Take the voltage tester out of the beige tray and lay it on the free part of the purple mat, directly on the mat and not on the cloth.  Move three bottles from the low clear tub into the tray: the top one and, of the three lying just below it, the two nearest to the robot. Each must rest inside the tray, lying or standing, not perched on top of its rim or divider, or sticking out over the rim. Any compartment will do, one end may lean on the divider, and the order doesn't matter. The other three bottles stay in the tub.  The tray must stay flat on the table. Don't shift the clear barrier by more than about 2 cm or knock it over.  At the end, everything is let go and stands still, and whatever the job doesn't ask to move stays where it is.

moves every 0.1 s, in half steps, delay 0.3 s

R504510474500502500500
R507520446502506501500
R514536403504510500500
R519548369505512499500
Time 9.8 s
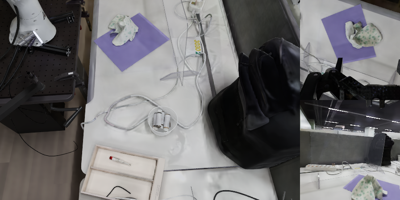C563 R442633489510597477468525591089e325568457

R521558339505512499500
R519562327505514496500
R515564322505514496460
R515566322505514496460
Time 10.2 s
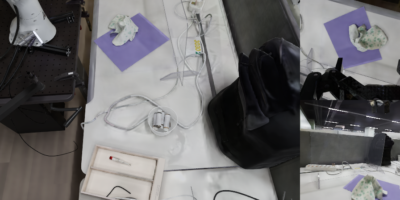C563 R444637478506598479473522594089e325568457

R514566323505514496460
R517566326505514496460
R519568327505514499460
R522570326504514500465
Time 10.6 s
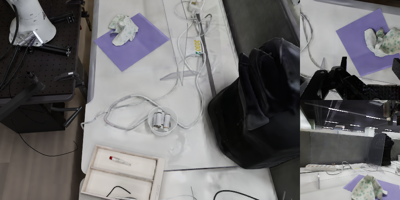C563 R448646452505598482482519597072e325568457

R524570327504514500474
R526570326503514502483
R528566323503514502492
R532564318505514503500
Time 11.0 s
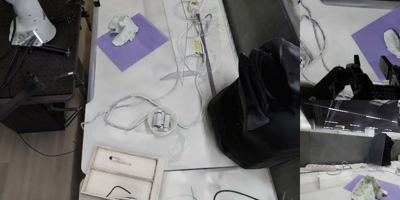C563 R450657423505599486492515599030e333564457

R534564314504514505500
R535564313504514505500
R537566316505514503500
R540568316505516503500
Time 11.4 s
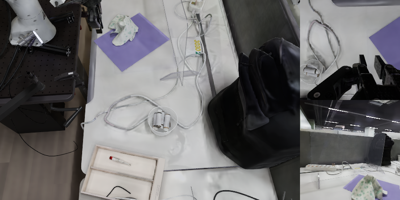C563 R453665402504599488500512599022e346561454

R538568315505516503500
R537568312504516505500
R538572310504514505500
R538574308502514504500
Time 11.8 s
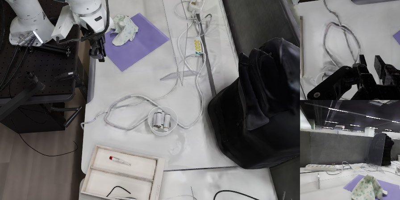C563 R456674377503600492509508599022e367559448

R538580310504514505500
R536586314504514505500
R536592323509514505500
R538596331509512505500
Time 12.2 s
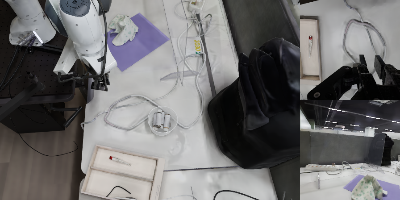C563 R460683351503600494518505598022e391566439

R537596344510512504500
R536596356509510501500
R537588375509508501500
R533580389507504500500
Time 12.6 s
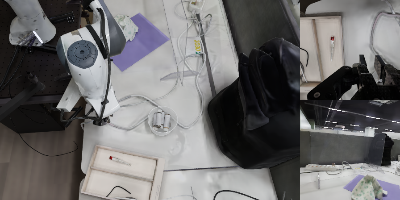C563 R462695327500600496527504596022e409581425

R530568408505502499500
R528558423
R523538451
R519522472
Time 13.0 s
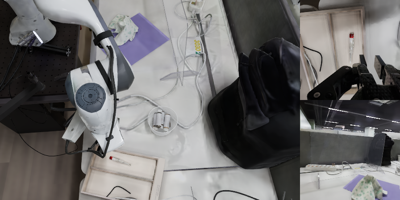C563 R465708309499600498532502595022e416598411

R516508489
R513500498
R509496501
R505498503507502497500
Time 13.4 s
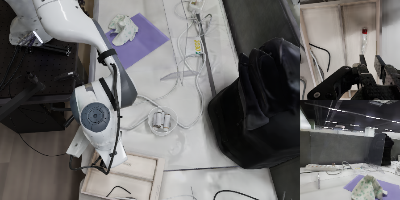C563 R467714301498600498531502595022e417609404

hold
hold
hold
hold
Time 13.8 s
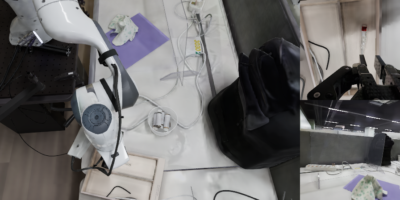C563 R468714301499600500531501595022e416610403

hold
hold
hold
hold
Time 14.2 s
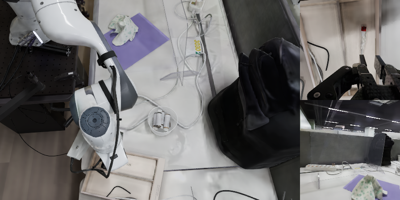C563 R468714301500600501532499595022e416611402

hold
R493526503
R487552506
R481580507
R480596506
R482578503
R486568501
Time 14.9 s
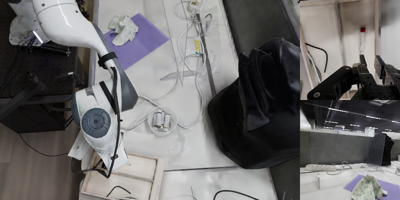C563 R467719302499600502532498595022e416613402

R491554499
R494546499
R495542497
R495538497495498497500
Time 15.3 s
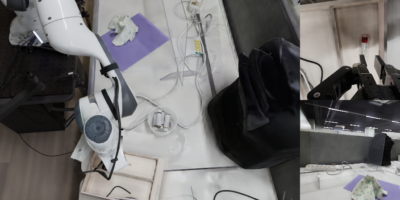C563 R465730303498600502533498594022e417617401

R496532495495498497500
R497528493495498497500
R499520495
R499518495
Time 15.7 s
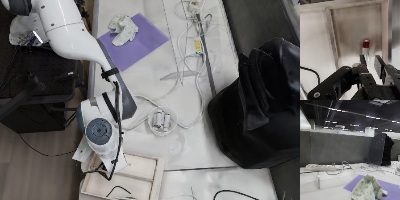C563 R465736303499600502534498594022e417620400

R499518495
R500520493
R500518493
R500514493
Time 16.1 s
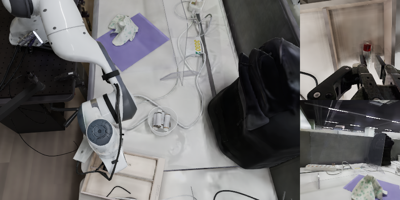C563 R465739304499600502534499594022e418621400

R501508491
R501508491
R501508491
R501508491
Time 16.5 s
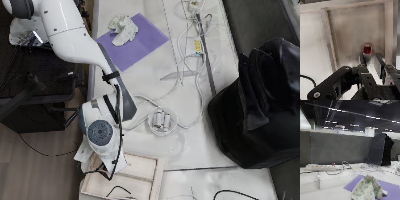C563 R464740304499600502534499594022e418622399

R500508493
R498508496
R497508498
R497508501
R496508502
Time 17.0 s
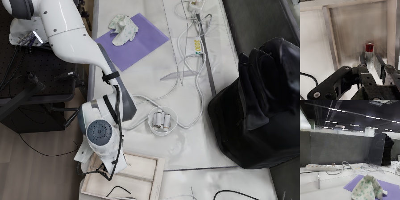C563 R465740303500600500534500594022e418622399

R496508502
R496508502
R496506502
R496506502
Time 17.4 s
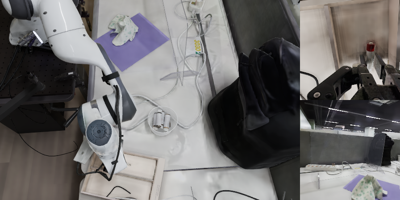C563 R465740302500600500533500594022e417622399

R496506502
R496506502
R496506502500500500478
R496506502500500500478
R495508504502500501481
R496502507502500501490
R496502507502500501491
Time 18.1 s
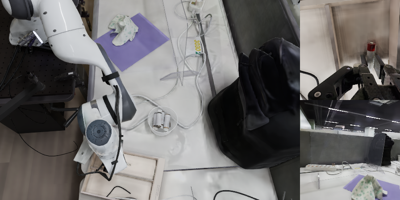C563 R465740302500600500533500595015e417622399

R496502507502500501491
R496502507
R496502507
R496502507
R496502507
R496478507
R496456507
R495416511
R495378516
R500356558501522503491
R499350605502544504491
R497386658504562505491
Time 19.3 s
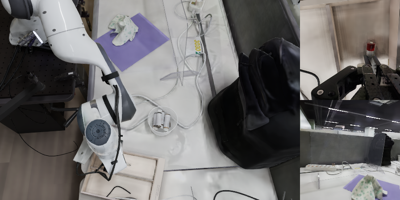C563 R465738302501600499533500594010e417620400

R498422695504572505491
R494452710502576504491
R490468712502580504491
R486472707502582501491
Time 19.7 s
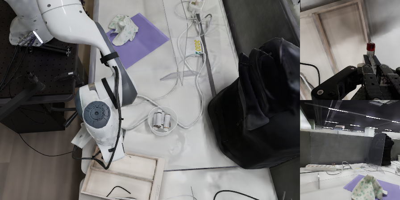C563 R468723315501600500553500585010e419604410

R486468700500582500491
R489464695499582497491
R493462692499582497491
R496462690500582496491
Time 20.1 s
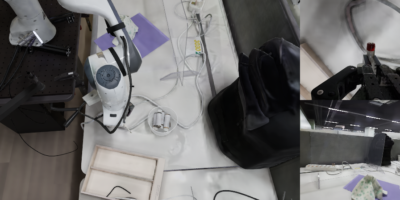C563 R470725344499600500580501559010e421591427

R500464688500582496491
R501464686500582496491
R503466683500582496491
R506468682500582496491
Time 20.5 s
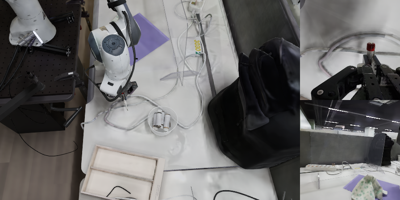C563 R470725372498600500597502525010e419583443

R509468681501582494491
R511470678501582494491
R511472673501580494491
R512484657501574494491
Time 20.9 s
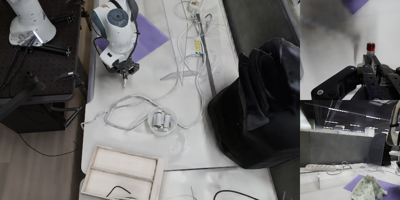C563 R471726396497600499600503492010e416578455

R513498644504570493491
R512518611504550493491
R513536586503534495491
R514546553502520497491
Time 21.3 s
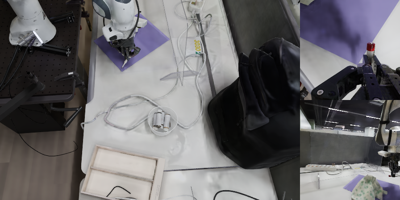C563 R472727425498600498589501454010e412575468

R518552532501514498491
R522544518501510498491
R528534508502508497491
R536514503503506495491
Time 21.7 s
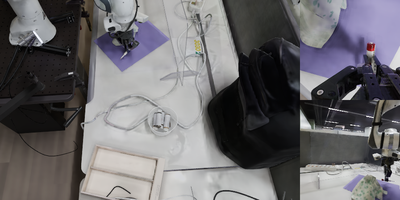C563 R471733436499600499584500445010e413577473

R537500501505504496491
R537490501505502496491
R536486503506502494491
R533486504505502496491
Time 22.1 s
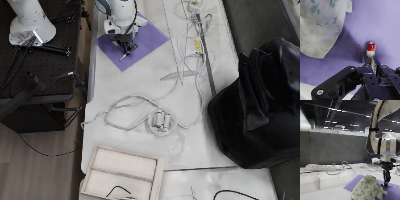C563 R469740437498600498582500443010e418581474

R533486504505502496491
R527488505505502496491
R517490506
R506494506
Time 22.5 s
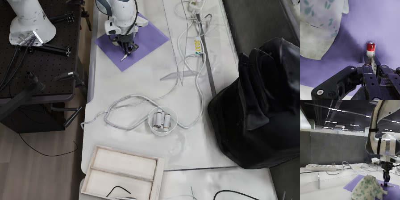C563 R471740437499600498582500443010e418582474

R499498506
R497498505
R495498504
R496498502
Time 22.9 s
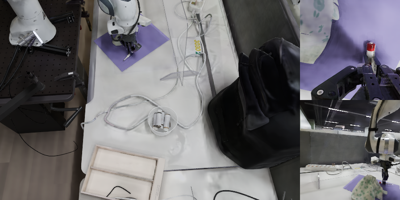C563 R474739437500600499581499442010e418582473

R498496503
R499496502
R499496502
R499496502
R497498501
R497498501
R496500500
R496500500
R496500500500500500525
R496500500500500500525
R497500501500500500524
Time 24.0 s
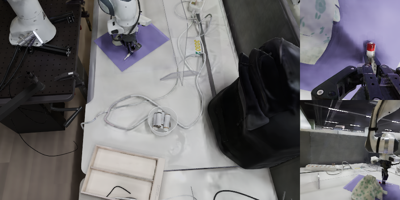C563 R474739438500600500581500442010e418581473

R498500499500500500515
R500500500500500500506
hold
hold
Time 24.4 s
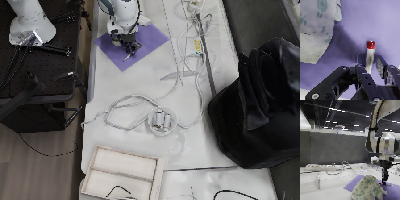C563 R474739438500600500581500442032e418581473

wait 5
R501476498
R501452498
R505414484499496502500
R505384473499494502500
R518384436496488502500
R527396402496484502500
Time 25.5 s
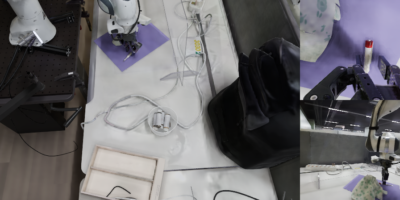C563 R475736437501600500582500443034e416580472

R536422368496482502500
R548442344495478504500
R559454330492474505500
R566462322490472505500
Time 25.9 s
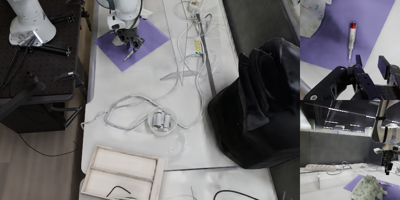C563 R478721427501600499586499449034e408573468

R572468321489472507500
R574476320488470509500
R578482323488470509500
R578486323488470509500
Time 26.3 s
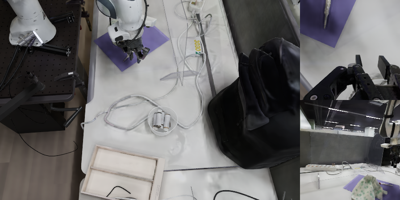C563 R484711404502600499591498459034e410573460

R577494327488470512500
R576498329488470512500
R575508339488472512500
R573518350489474510500
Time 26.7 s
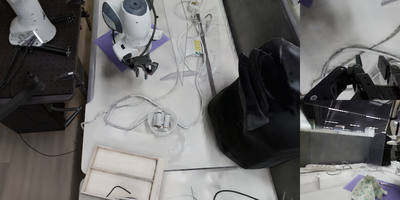C563 R493704375503600496596496473034e417580450

R568528370491476511500
R565534385491478511500
R557536406494484510500
R552538422494488510500
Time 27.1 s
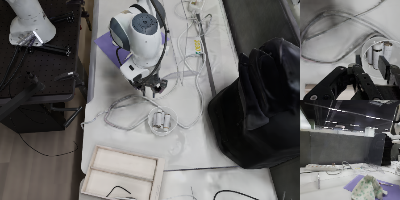C563 R499701355503600493598496483034e423588441

R544536452496492510500
R533534476496494510500
R528532496498494508500
R523530505498494508500
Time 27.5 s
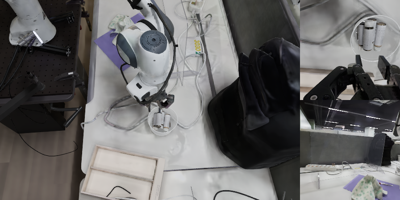C563 R504702340502600491599497488034e428597432

R520530510498494508500
R515528509498496508500
R513526506496496507500
R508520502
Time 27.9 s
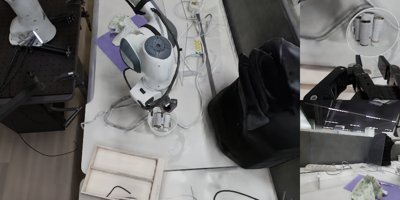C563 R506702337502600491599497490034e429601429

R504510500
hold
R500494500
R497492501
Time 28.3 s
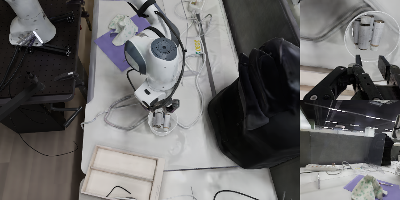C563 R508707338499600490600500493034e431604429

R495494501
R495494501
R493496503
R495498504
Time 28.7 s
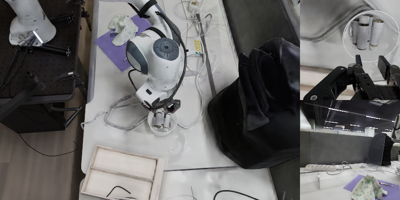C563 R509706338499599489600500492034e431605429

R495498504
R495500504
R495500504
R496526514498500499500
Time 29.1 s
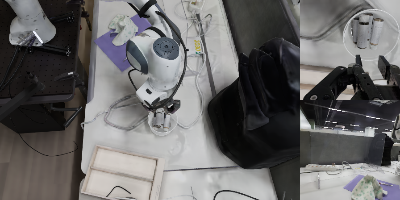C563 R508706338499599489600500492034e431605429

R500552523496500500500
R503570525491498499500
R507576523491498499500
R511570513492498498500
R510562504494498499500
R510552495495500497500
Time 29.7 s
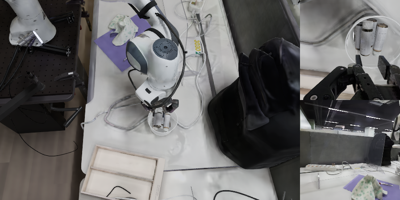C563 R507712341498599488600501492034e432605431

R511544490
R512538488
R513530489
R515528491
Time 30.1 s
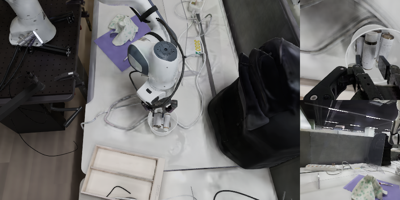C563 R507720343496599486600502492034e434608433

R515528491499500495500
R515530491499500495500
R515532491499500495500
R516530489500500493500
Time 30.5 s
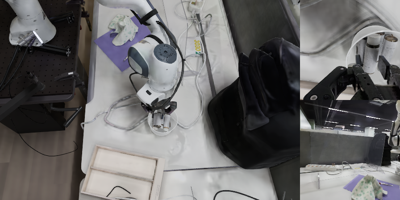C563 R507723343496599485600503492034e435609433

R516524489500500493500
R516518489500500493500
R516514489500500493500
R516514489500500493500
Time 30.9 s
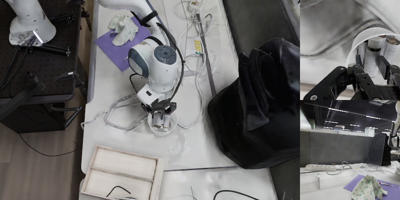C563 R506725344496599485600503492034e435610433

R516514489500500493500
R513514489
R512510491
R510506495
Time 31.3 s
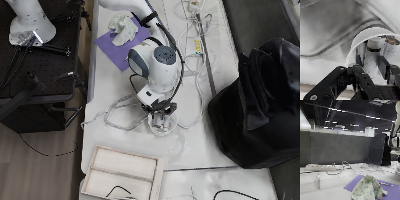C563 R507726343497599484600502492034e435611432

R509500496
R507498500
hold
hold
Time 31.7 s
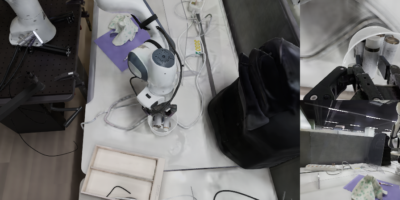C563 R508727342499599484600500492034e435612431

hold
R496500502
R496500502
R496500502
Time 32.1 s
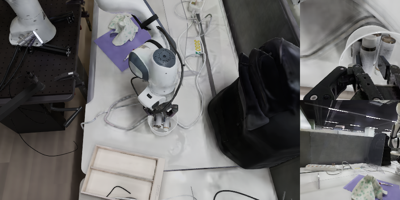C563 R509727342499599484600499492034e435612431

hold
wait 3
R497500501502500501466
R497500501502500501466
R497500501502500501469
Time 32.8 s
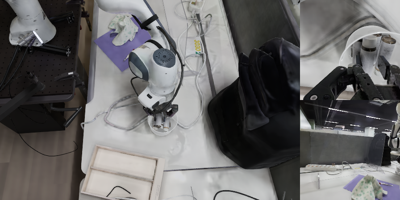C563 R509727342499599484600500493034e435612431

R498498499500500500478
R498498499500500500478
R501498498500500500478
hold
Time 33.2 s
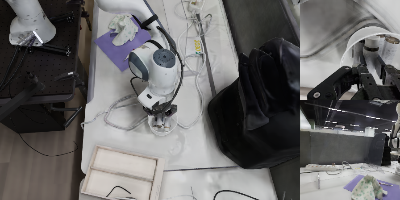C563 R509727342499599485600500493022e435612431

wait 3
R500478500
R500460500
R498426499500486500490
R497396501500472500490
R480392471499458502490
R459398444501450503490
R438434413501446503490
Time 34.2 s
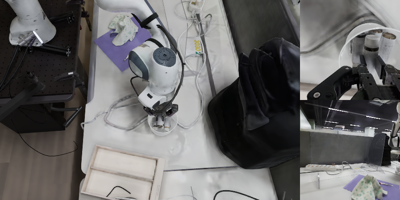C563 R510723341500599484600499496022e434610430

R428468395502444504490
R433494391501444503490
R442504392501444503490
R455504397499446502490
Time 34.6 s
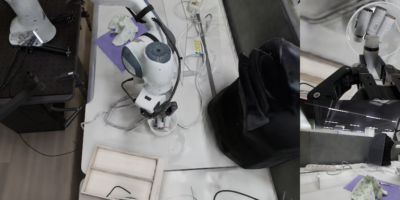C563 R506709331504599484598499520022e430604426

R464506398499448502490
R471510402497452501490
R473516402496454502490
R477532411496456502490
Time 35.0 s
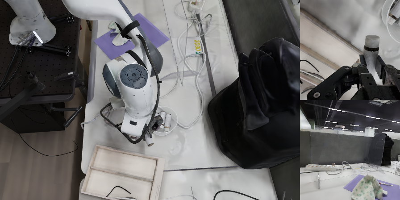C563 R495708315508599487589499546022e423605415

R482546419496458502490
R492566444496470502490
R501580463496480502490
R510586480495488504490
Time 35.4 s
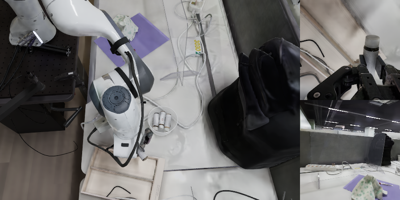C563 R489709302511599490576498565022e419611405

R516582489495494504490
R519574488493496503490
R517566484495498501490
R514560481493500500490
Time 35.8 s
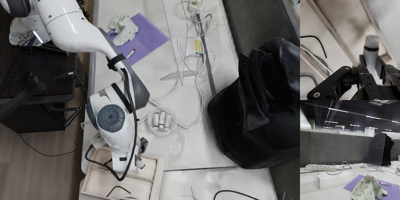C563 R487719297512599492569498572022e417620399

R514554478493500500490
R511548478493500500490
R513544480493502500490
R511538481493502500490
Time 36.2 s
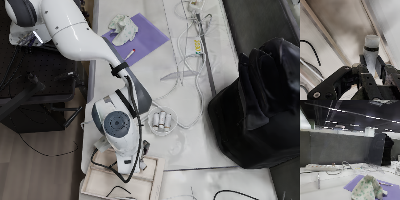C563 R488728297511599493568498573022e418628398

R509534485493502500490
R508524486495502501490
R507518488495504501490
R506512490495504501490
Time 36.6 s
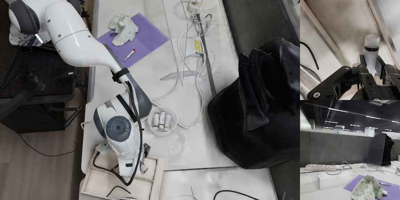C563 R489734296512599492568498574022e417634397

R504508493
R503508495
R502508497
R504508498
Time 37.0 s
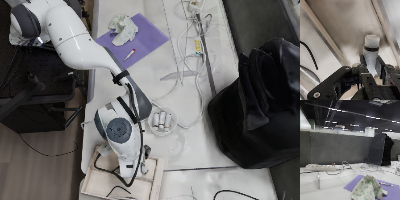C563 R490735295512599491567498574022e417638396

R504508498
R502504497
R502502497
hold
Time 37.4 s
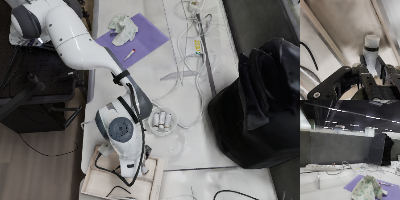C563 R490736295511599491568499573022e417638396

hold
hold
hold
hold
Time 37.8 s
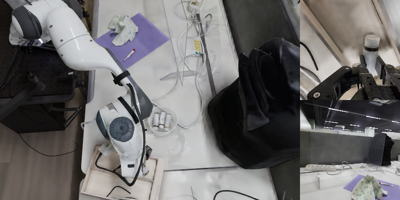C563 R490736294511599489569500573022e417639396

R499498502500500500514
R499500502500500500508
R499500502500500500508
hold
hold
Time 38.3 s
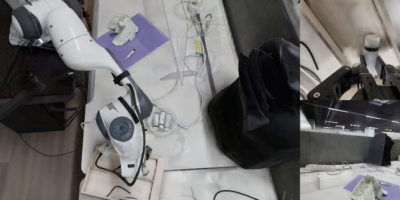C563 R490736294511599489569500573026e417639396

hold
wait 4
R497476505
R496452510
R502420532504512500492
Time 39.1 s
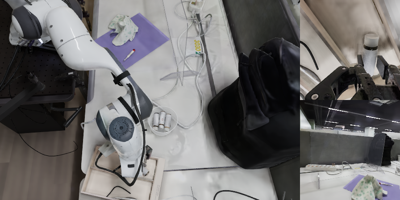C563 R490736294511599489569500573030e417639396

R507396554509524501492
R519390584513544501494
R520392609517560503500
R520414632518568504500
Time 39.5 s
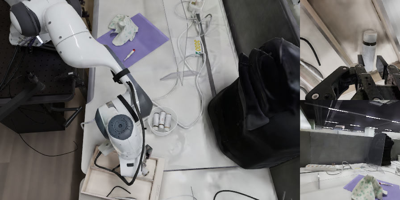C563 R491730295512599488572499570022e418632398

R520434644521574504500
R518454647521574501500
R516466643521572501500
R511474628518566502500
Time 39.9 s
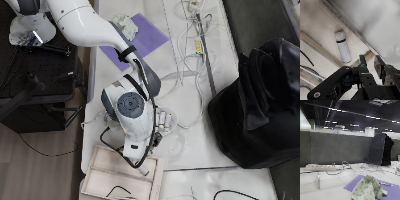C563 R499716309510599491589495546022e422617406

R511476612516560500500
R508478591513552501500
R505478576512546500500
R500480547510532499500
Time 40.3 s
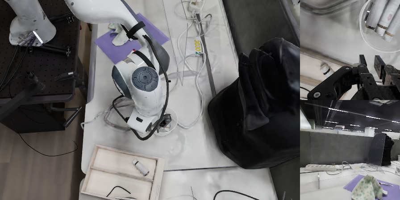C563 R504714327508600496598493518022e425608415

R496482526505520499500
R492482509505510499500
R492484502503506499500
R496484500503506499500
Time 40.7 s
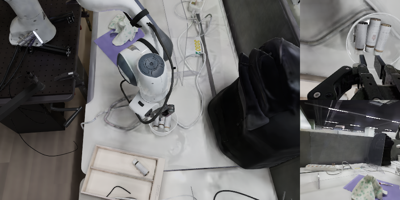C563 R506713338507600498600493498022e427603421

R499486502
R501486503
R500490504
R500494504
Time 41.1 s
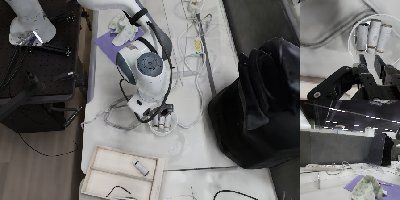C563 R505712338507600499600493495022e426602422

hold
hold
hold
hold
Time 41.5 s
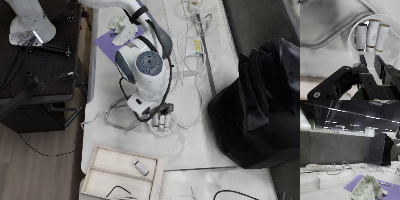C563 R505710338507600500600493494022e426602422

hold
R502526508500502500500
R500550519500506500500
R504570521498506499500
R507580516497504498500
R510566506
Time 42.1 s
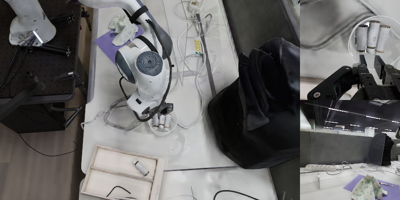C563 R504711339506600500600494493022e426602423

R511562497
R512552491
R513546489
R515542491
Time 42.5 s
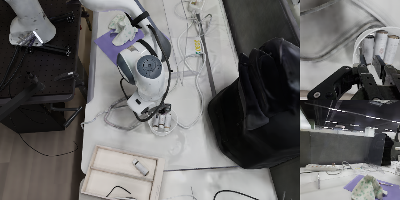C563 R503720343505600501599495491022e428604424

R516540489
R513538489
R513536487
R513536487
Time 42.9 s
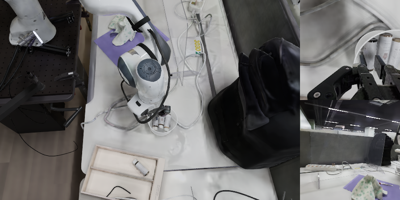C563 R503725344505600500599495491022e429606423

R513536487
R514534485
R514528485
R515522483
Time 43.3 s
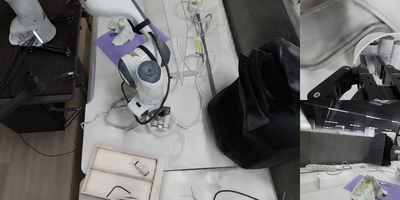C563 R503728344505600500599495490022e430608423

R517518484
R517518484
R517518484
R517518484
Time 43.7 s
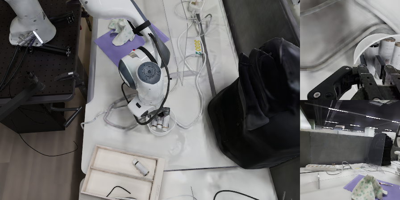C563 R503730344505600500599495490022e430609423

R514516485
R511510486
R508510491
R505510496
R501508498
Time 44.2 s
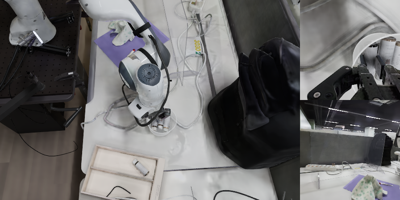C563 R504731343507600500599493490022e430610422

R499508502
R498508503
R498508503
R496508502
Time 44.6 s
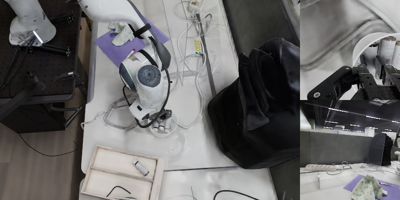C563 R505731342508600500599492490022e430611421

R496508502
R498508503
R498508503
R498508503
R498508503
R496508502500500500479
R498508503500500500479
R498508503500500500479
R496508502
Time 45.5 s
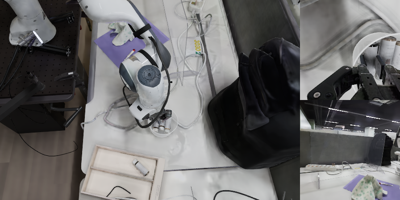C563 R505731342508600499599492490022e430611421

R495508504
R495508504
R495508504
R495508504
R495508504
R495508504
R495508504
R495508504
R495508504
R495508504
R495508504
R495508504
R495508504
R495508504
R495508504
R495508504
R495508504
R495508504
R496502502
R496496502
R496490502
R496484502
R496476502
R496468502
R498458503
R498448503
R500432504
R500418504
R496400507502494504490
R490386508503490507490
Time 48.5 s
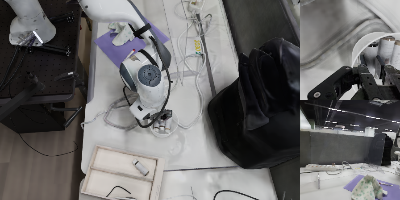C563 R506730341508600499599492491021e430610421

R478368501502478508490
R469356490502468508490
R436382456502456508490
R407414427502450508490
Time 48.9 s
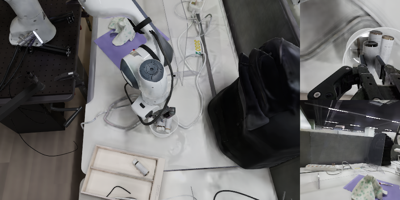C563 R509722340509600498599491494021e429607421

R383450400503446511490
R375474391503444511490
R382482393504444509490
R396486394502444508490
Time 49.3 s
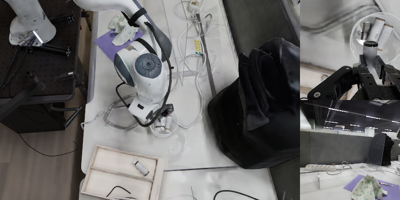C563 R503709332507600498599493515021e424603419

R408490402502446508490
R416492407500448507490
R430510420500452507490
R439524430500454507490
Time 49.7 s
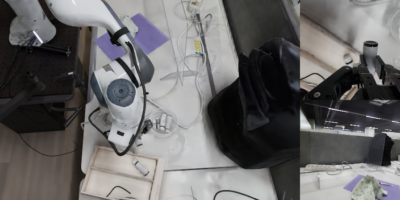C563 R484709314504600500591496541021e418605409

R462546455502458508490
R480562476502462508490
R494564491500472507490
R501562498499482506490
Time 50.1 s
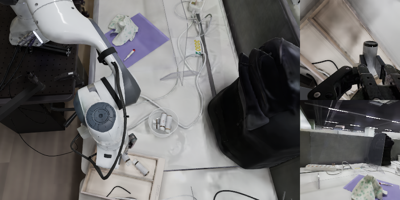C563 R473714301503600500579498562021e414611401

R504550498498490503490
R503540495498494503490
R500528493
R501520491
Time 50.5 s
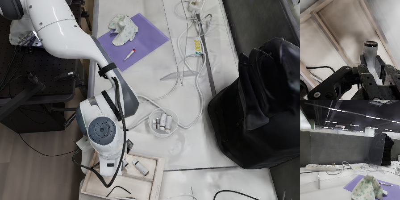C563 R471727300501600501570498571021e414620397

R501510491
R501504491
R500492493
R499492495
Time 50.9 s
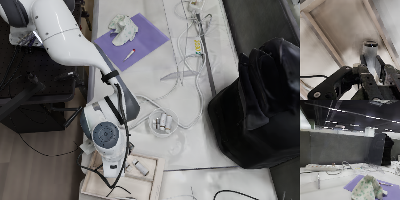C563 R471736300501600501569498572021e414625396

R498492496
R498492496
R498492496
R498492496
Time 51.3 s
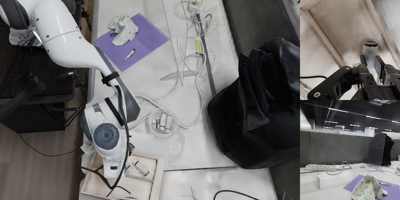C563 R472737299501600501569498572021e414627395

R498492496
R497492498
R498492499
R497492501
R499492502
R499492502
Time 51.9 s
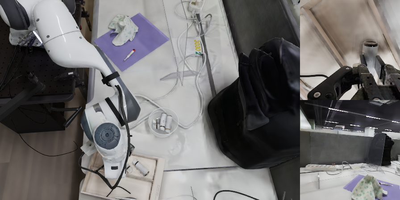C563 R471737299500600500568500573021e414627395

R499492502
R499492502
R498494503
R498494503
R498496503
R498496503
R498496503
R497496505
R497498505
R497500505
R497500505
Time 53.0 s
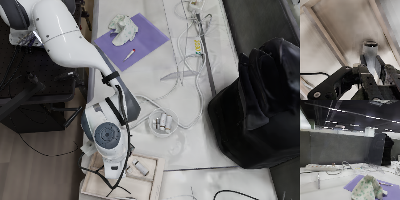C563 R472736298500600500568500573021e414627395

R497500505
hold
hold
R499500502500500500514
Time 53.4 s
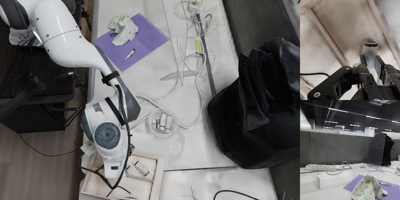C563 R472736299500600500569500573022e414627395

R499500502500500500506
R500500500500500500506
hold
hold
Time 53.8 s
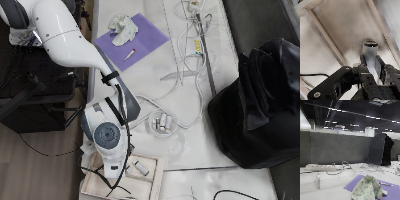C563 R471736299500600501569500573025e414626395

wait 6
R503476502
R504452505
R526420527499516502500
R542398549501532503500
R568396581500552504500
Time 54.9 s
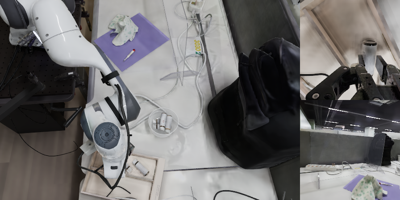C563 R472734299500600500569500573027e414624396

R585404603500566504500
R596430619499574506500
R599454626500578504500
R598474620500578504500
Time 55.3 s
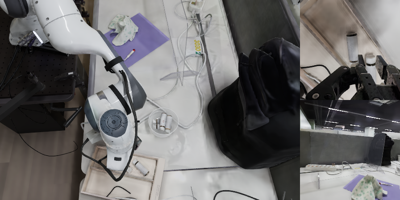C563 R479721304500600500580501560027e417618400

R594486614501576503500
R583490598501570503500
R577490585502564501500
R567490567500552500500
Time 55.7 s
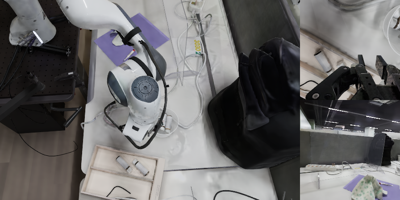C563 R495713323496600499596504526027e424611411

R561490554501544498500
R544492532501528498500
R529496513501516498500
R519500500502508497500
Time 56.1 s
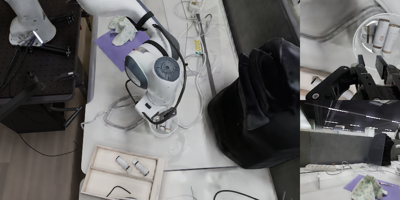C563 R505712336494600500600506495027e428611418

R515504495
R515504495
R517506499
R515506498
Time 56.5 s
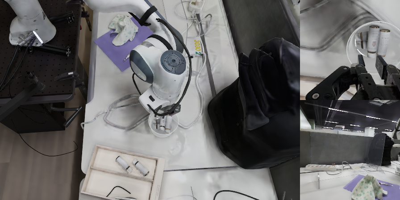C563 R508711340493600500599507486027e430611420

R512506496
R509506494
R504504493
R502502497
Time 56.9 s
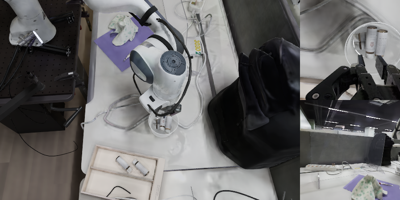C563 R509711340495600501599506485027e430611420

hold
hold
hold
hold
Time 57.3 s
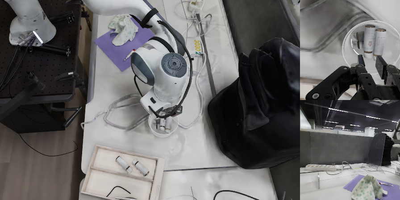C563 R510712339495600501599505485027e430613419

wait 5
R501526505500502500500
R504548509
R506550509
R507560507
R512558500
R512554496497504498500
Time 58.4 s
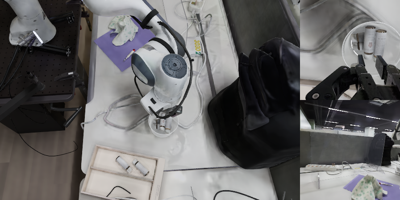C563 R510714340494600502599506485027e430614419

R513548494495504497500
R514540492495504497500
R515534491496504495500
R517530492496502495500
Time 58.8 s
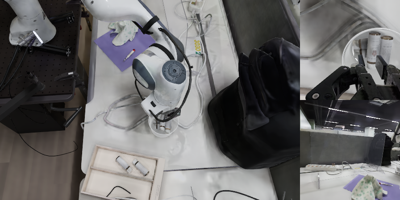C563 R509721341493600503599507485027e431618418

R515522491496502495500
R515522491496502495500
R515522491496502495500
R515526491496502495500
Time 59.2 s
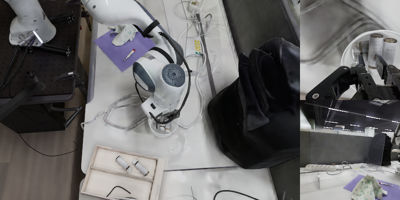C563 R509726341493600503599507485027e432620418

R515522491496502495500
R515518491496504495500
R513512489498504496500
R513508489498504496500
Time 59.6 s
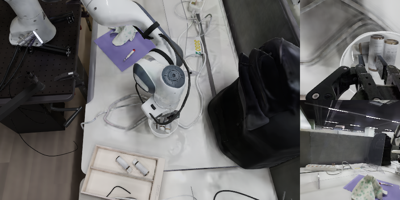C563 R509728342493600502599507485027e432621418

R513508489
R512508491
R510508492
R509506494
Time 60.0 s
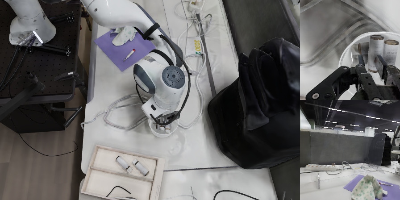C563 R510729341493600502599507485027e432622418

R505504496
hold
hold
hold
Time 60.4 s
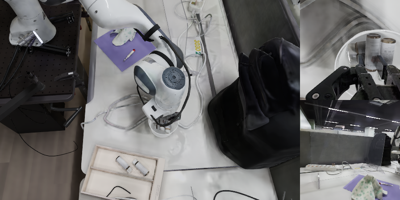C563 R511729340494600502598506483027e432623417

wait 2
R492500502
R486500503
R481502505
R476502504
R477508507
R480508509
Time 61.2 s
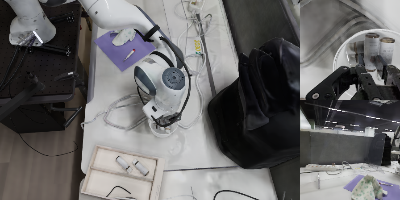C563 R511730340495600501598505483027e432624417

R485508509
R488504509
R489500510
R489498507
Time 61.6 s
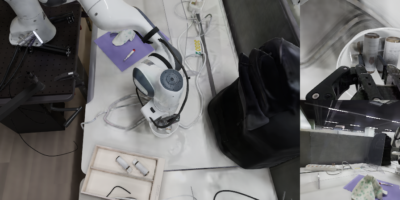C563 R510732340495600501598505482027e432624417

R490498508
R490496508
R491496506
R491496506
R491492506
R493490507
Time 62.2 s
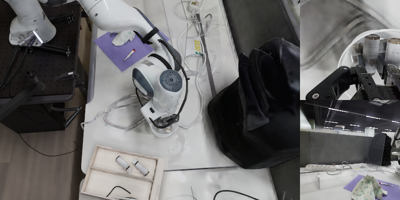C563 R510733340495600501598505482027e432624417

R496490507
R497492505
R499496502
hold
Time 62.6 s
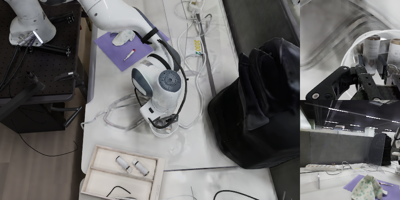C563 R509733340495600501598505483027e432623417

hold
R499504497
R499504497
R502502497
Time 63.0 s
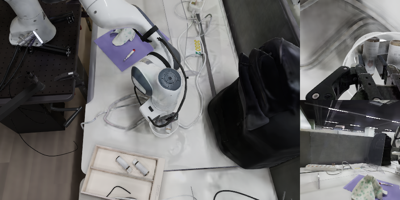C563 R509732341495600502598506483027e432621418

R502502497
R502502497
R502502497
R502502497
R502502497498500499473
R502502497498500499473
R501502498500500500476
R500502500500500500478
R500502500500500500478
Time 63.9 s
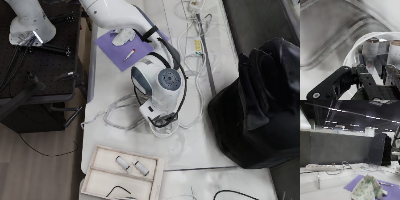C563 R509732341495600501598505483024e432621418

R500502500500500500478
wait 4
R500482500
R500462500
R500426500500494500490
R500392500500488500490
R488356497502474501490
R472336497503464502490
R428370472503456502490
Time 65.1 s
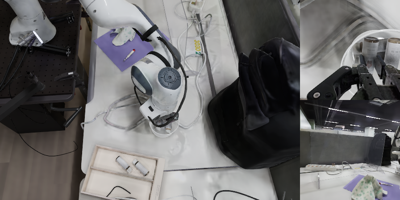C563 R510729340496600501599504485023e432619418

R388412450503452502490
R354460432505450503490
R342488420505448503490
R348500419504448500490
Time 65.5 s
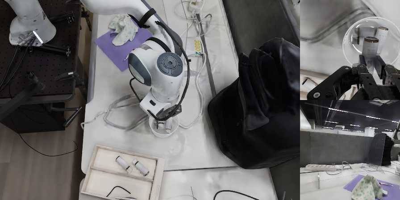C563 R508710336498600499600502502023e428610418

R359500423504446498490
R371496431502448497490
R379490433502448497490
R389490437502452497490
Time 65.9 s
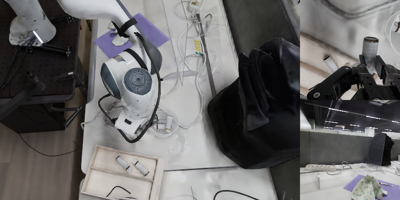C563 R486709321496600500596504528023e421603413

R395492438502454497490
R408512446500458496490
R423530453500460496490
R451554473500462496490
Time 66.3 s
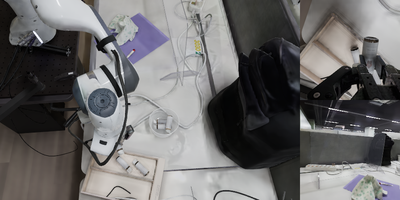C563 R467710309497600500586502550023e414601407

R474572484499464497490
R495580492498474499490
R503580495497484501490
R506572494497492501490
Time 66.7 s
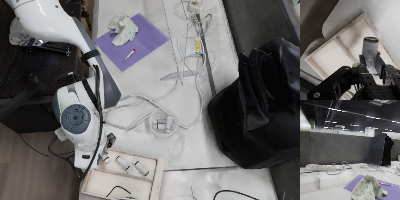C563 R455716302500600501575500566023e408602401

R504562490
R504548486
R503538483
R504528482
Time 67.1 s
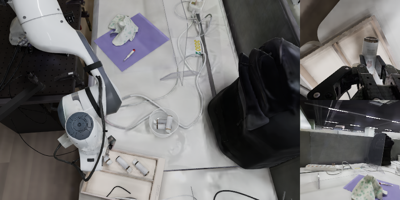C563 R455730304499600501569500572023e409608398

R505522480
R507512481
R507504481
R507498481
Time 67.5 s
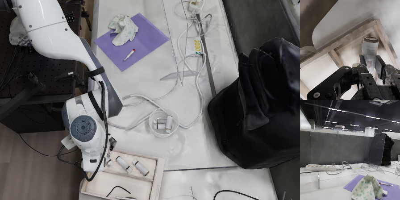C563 R454736304499600501569500573023e410611397

R507494481
R505496484
R502498489
hold
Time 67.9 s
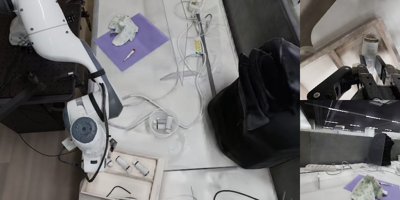C563 R455737303499600501569500573023e410613397

hold
R500500504
R499500506
R499498506
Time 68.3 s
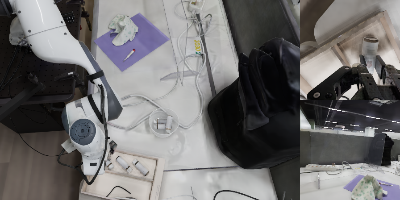C563 R455737301500600500568500573023e409613396

R498498503
R498498503
R498498503
R498498503
R498498503
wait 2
R499498502500500500514
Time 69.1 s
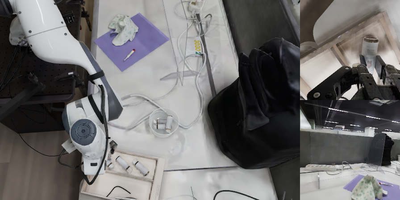C563 R455737301500600500568500573023e409614396

R499498502500500500508
R499498502500500500508
hold
hold
hold
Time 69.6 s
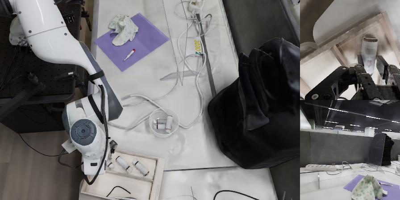C563 R455737301500600500568500573030e409614396

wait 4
R499476502
R499456502
R496424507
R491402511
R483390525
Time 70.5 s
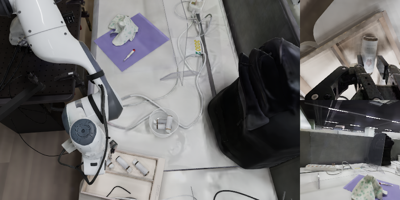C563 R455735301500600500568500573030e409612396

R477386538
R471396548
R468406556
R468422556
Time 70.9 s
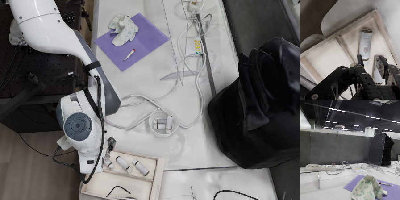C563 R455723301501600500568500573030e407605398

R469432551
R476458539
R483478527
R490494517
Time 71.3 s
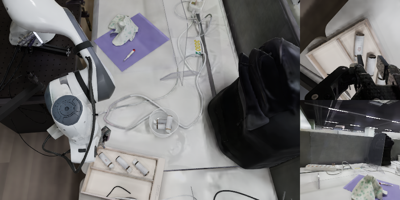C563 R452708306501600500568499573030e404594404

R492502509
R495504504
hold
hold
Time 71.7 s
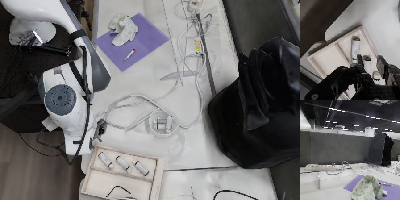C563 R450704310501600501568499573030e402588408

R503496495
R503496495
R500498496
R499500497
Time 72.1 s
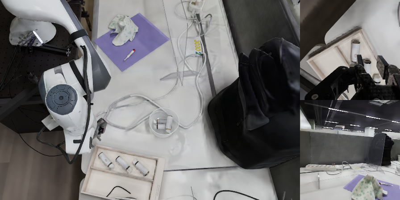C563 R450704311500600501568499573030e402588408

R501502498
hold
hold
hold
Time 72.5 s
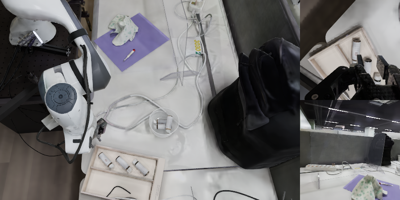C563 R450704310500600500568500573030e402588408

hold
hold
hold
hold
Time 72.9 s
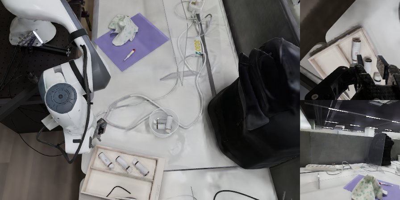C563 R450704310500600500568500573030e402588408

hold
hold
hold
hold
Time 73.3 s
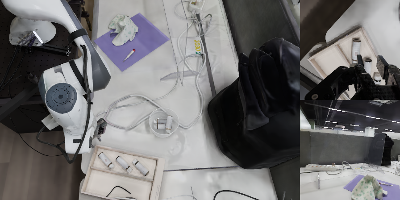C563 R450704310500600500568500573030e402588408

hold
hold
hold
hold
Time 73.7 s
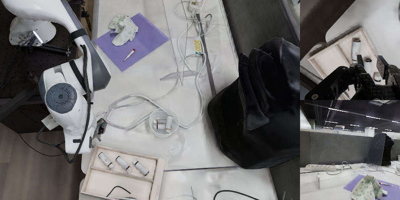C563 R450704310500600500568500573030e402588408

done
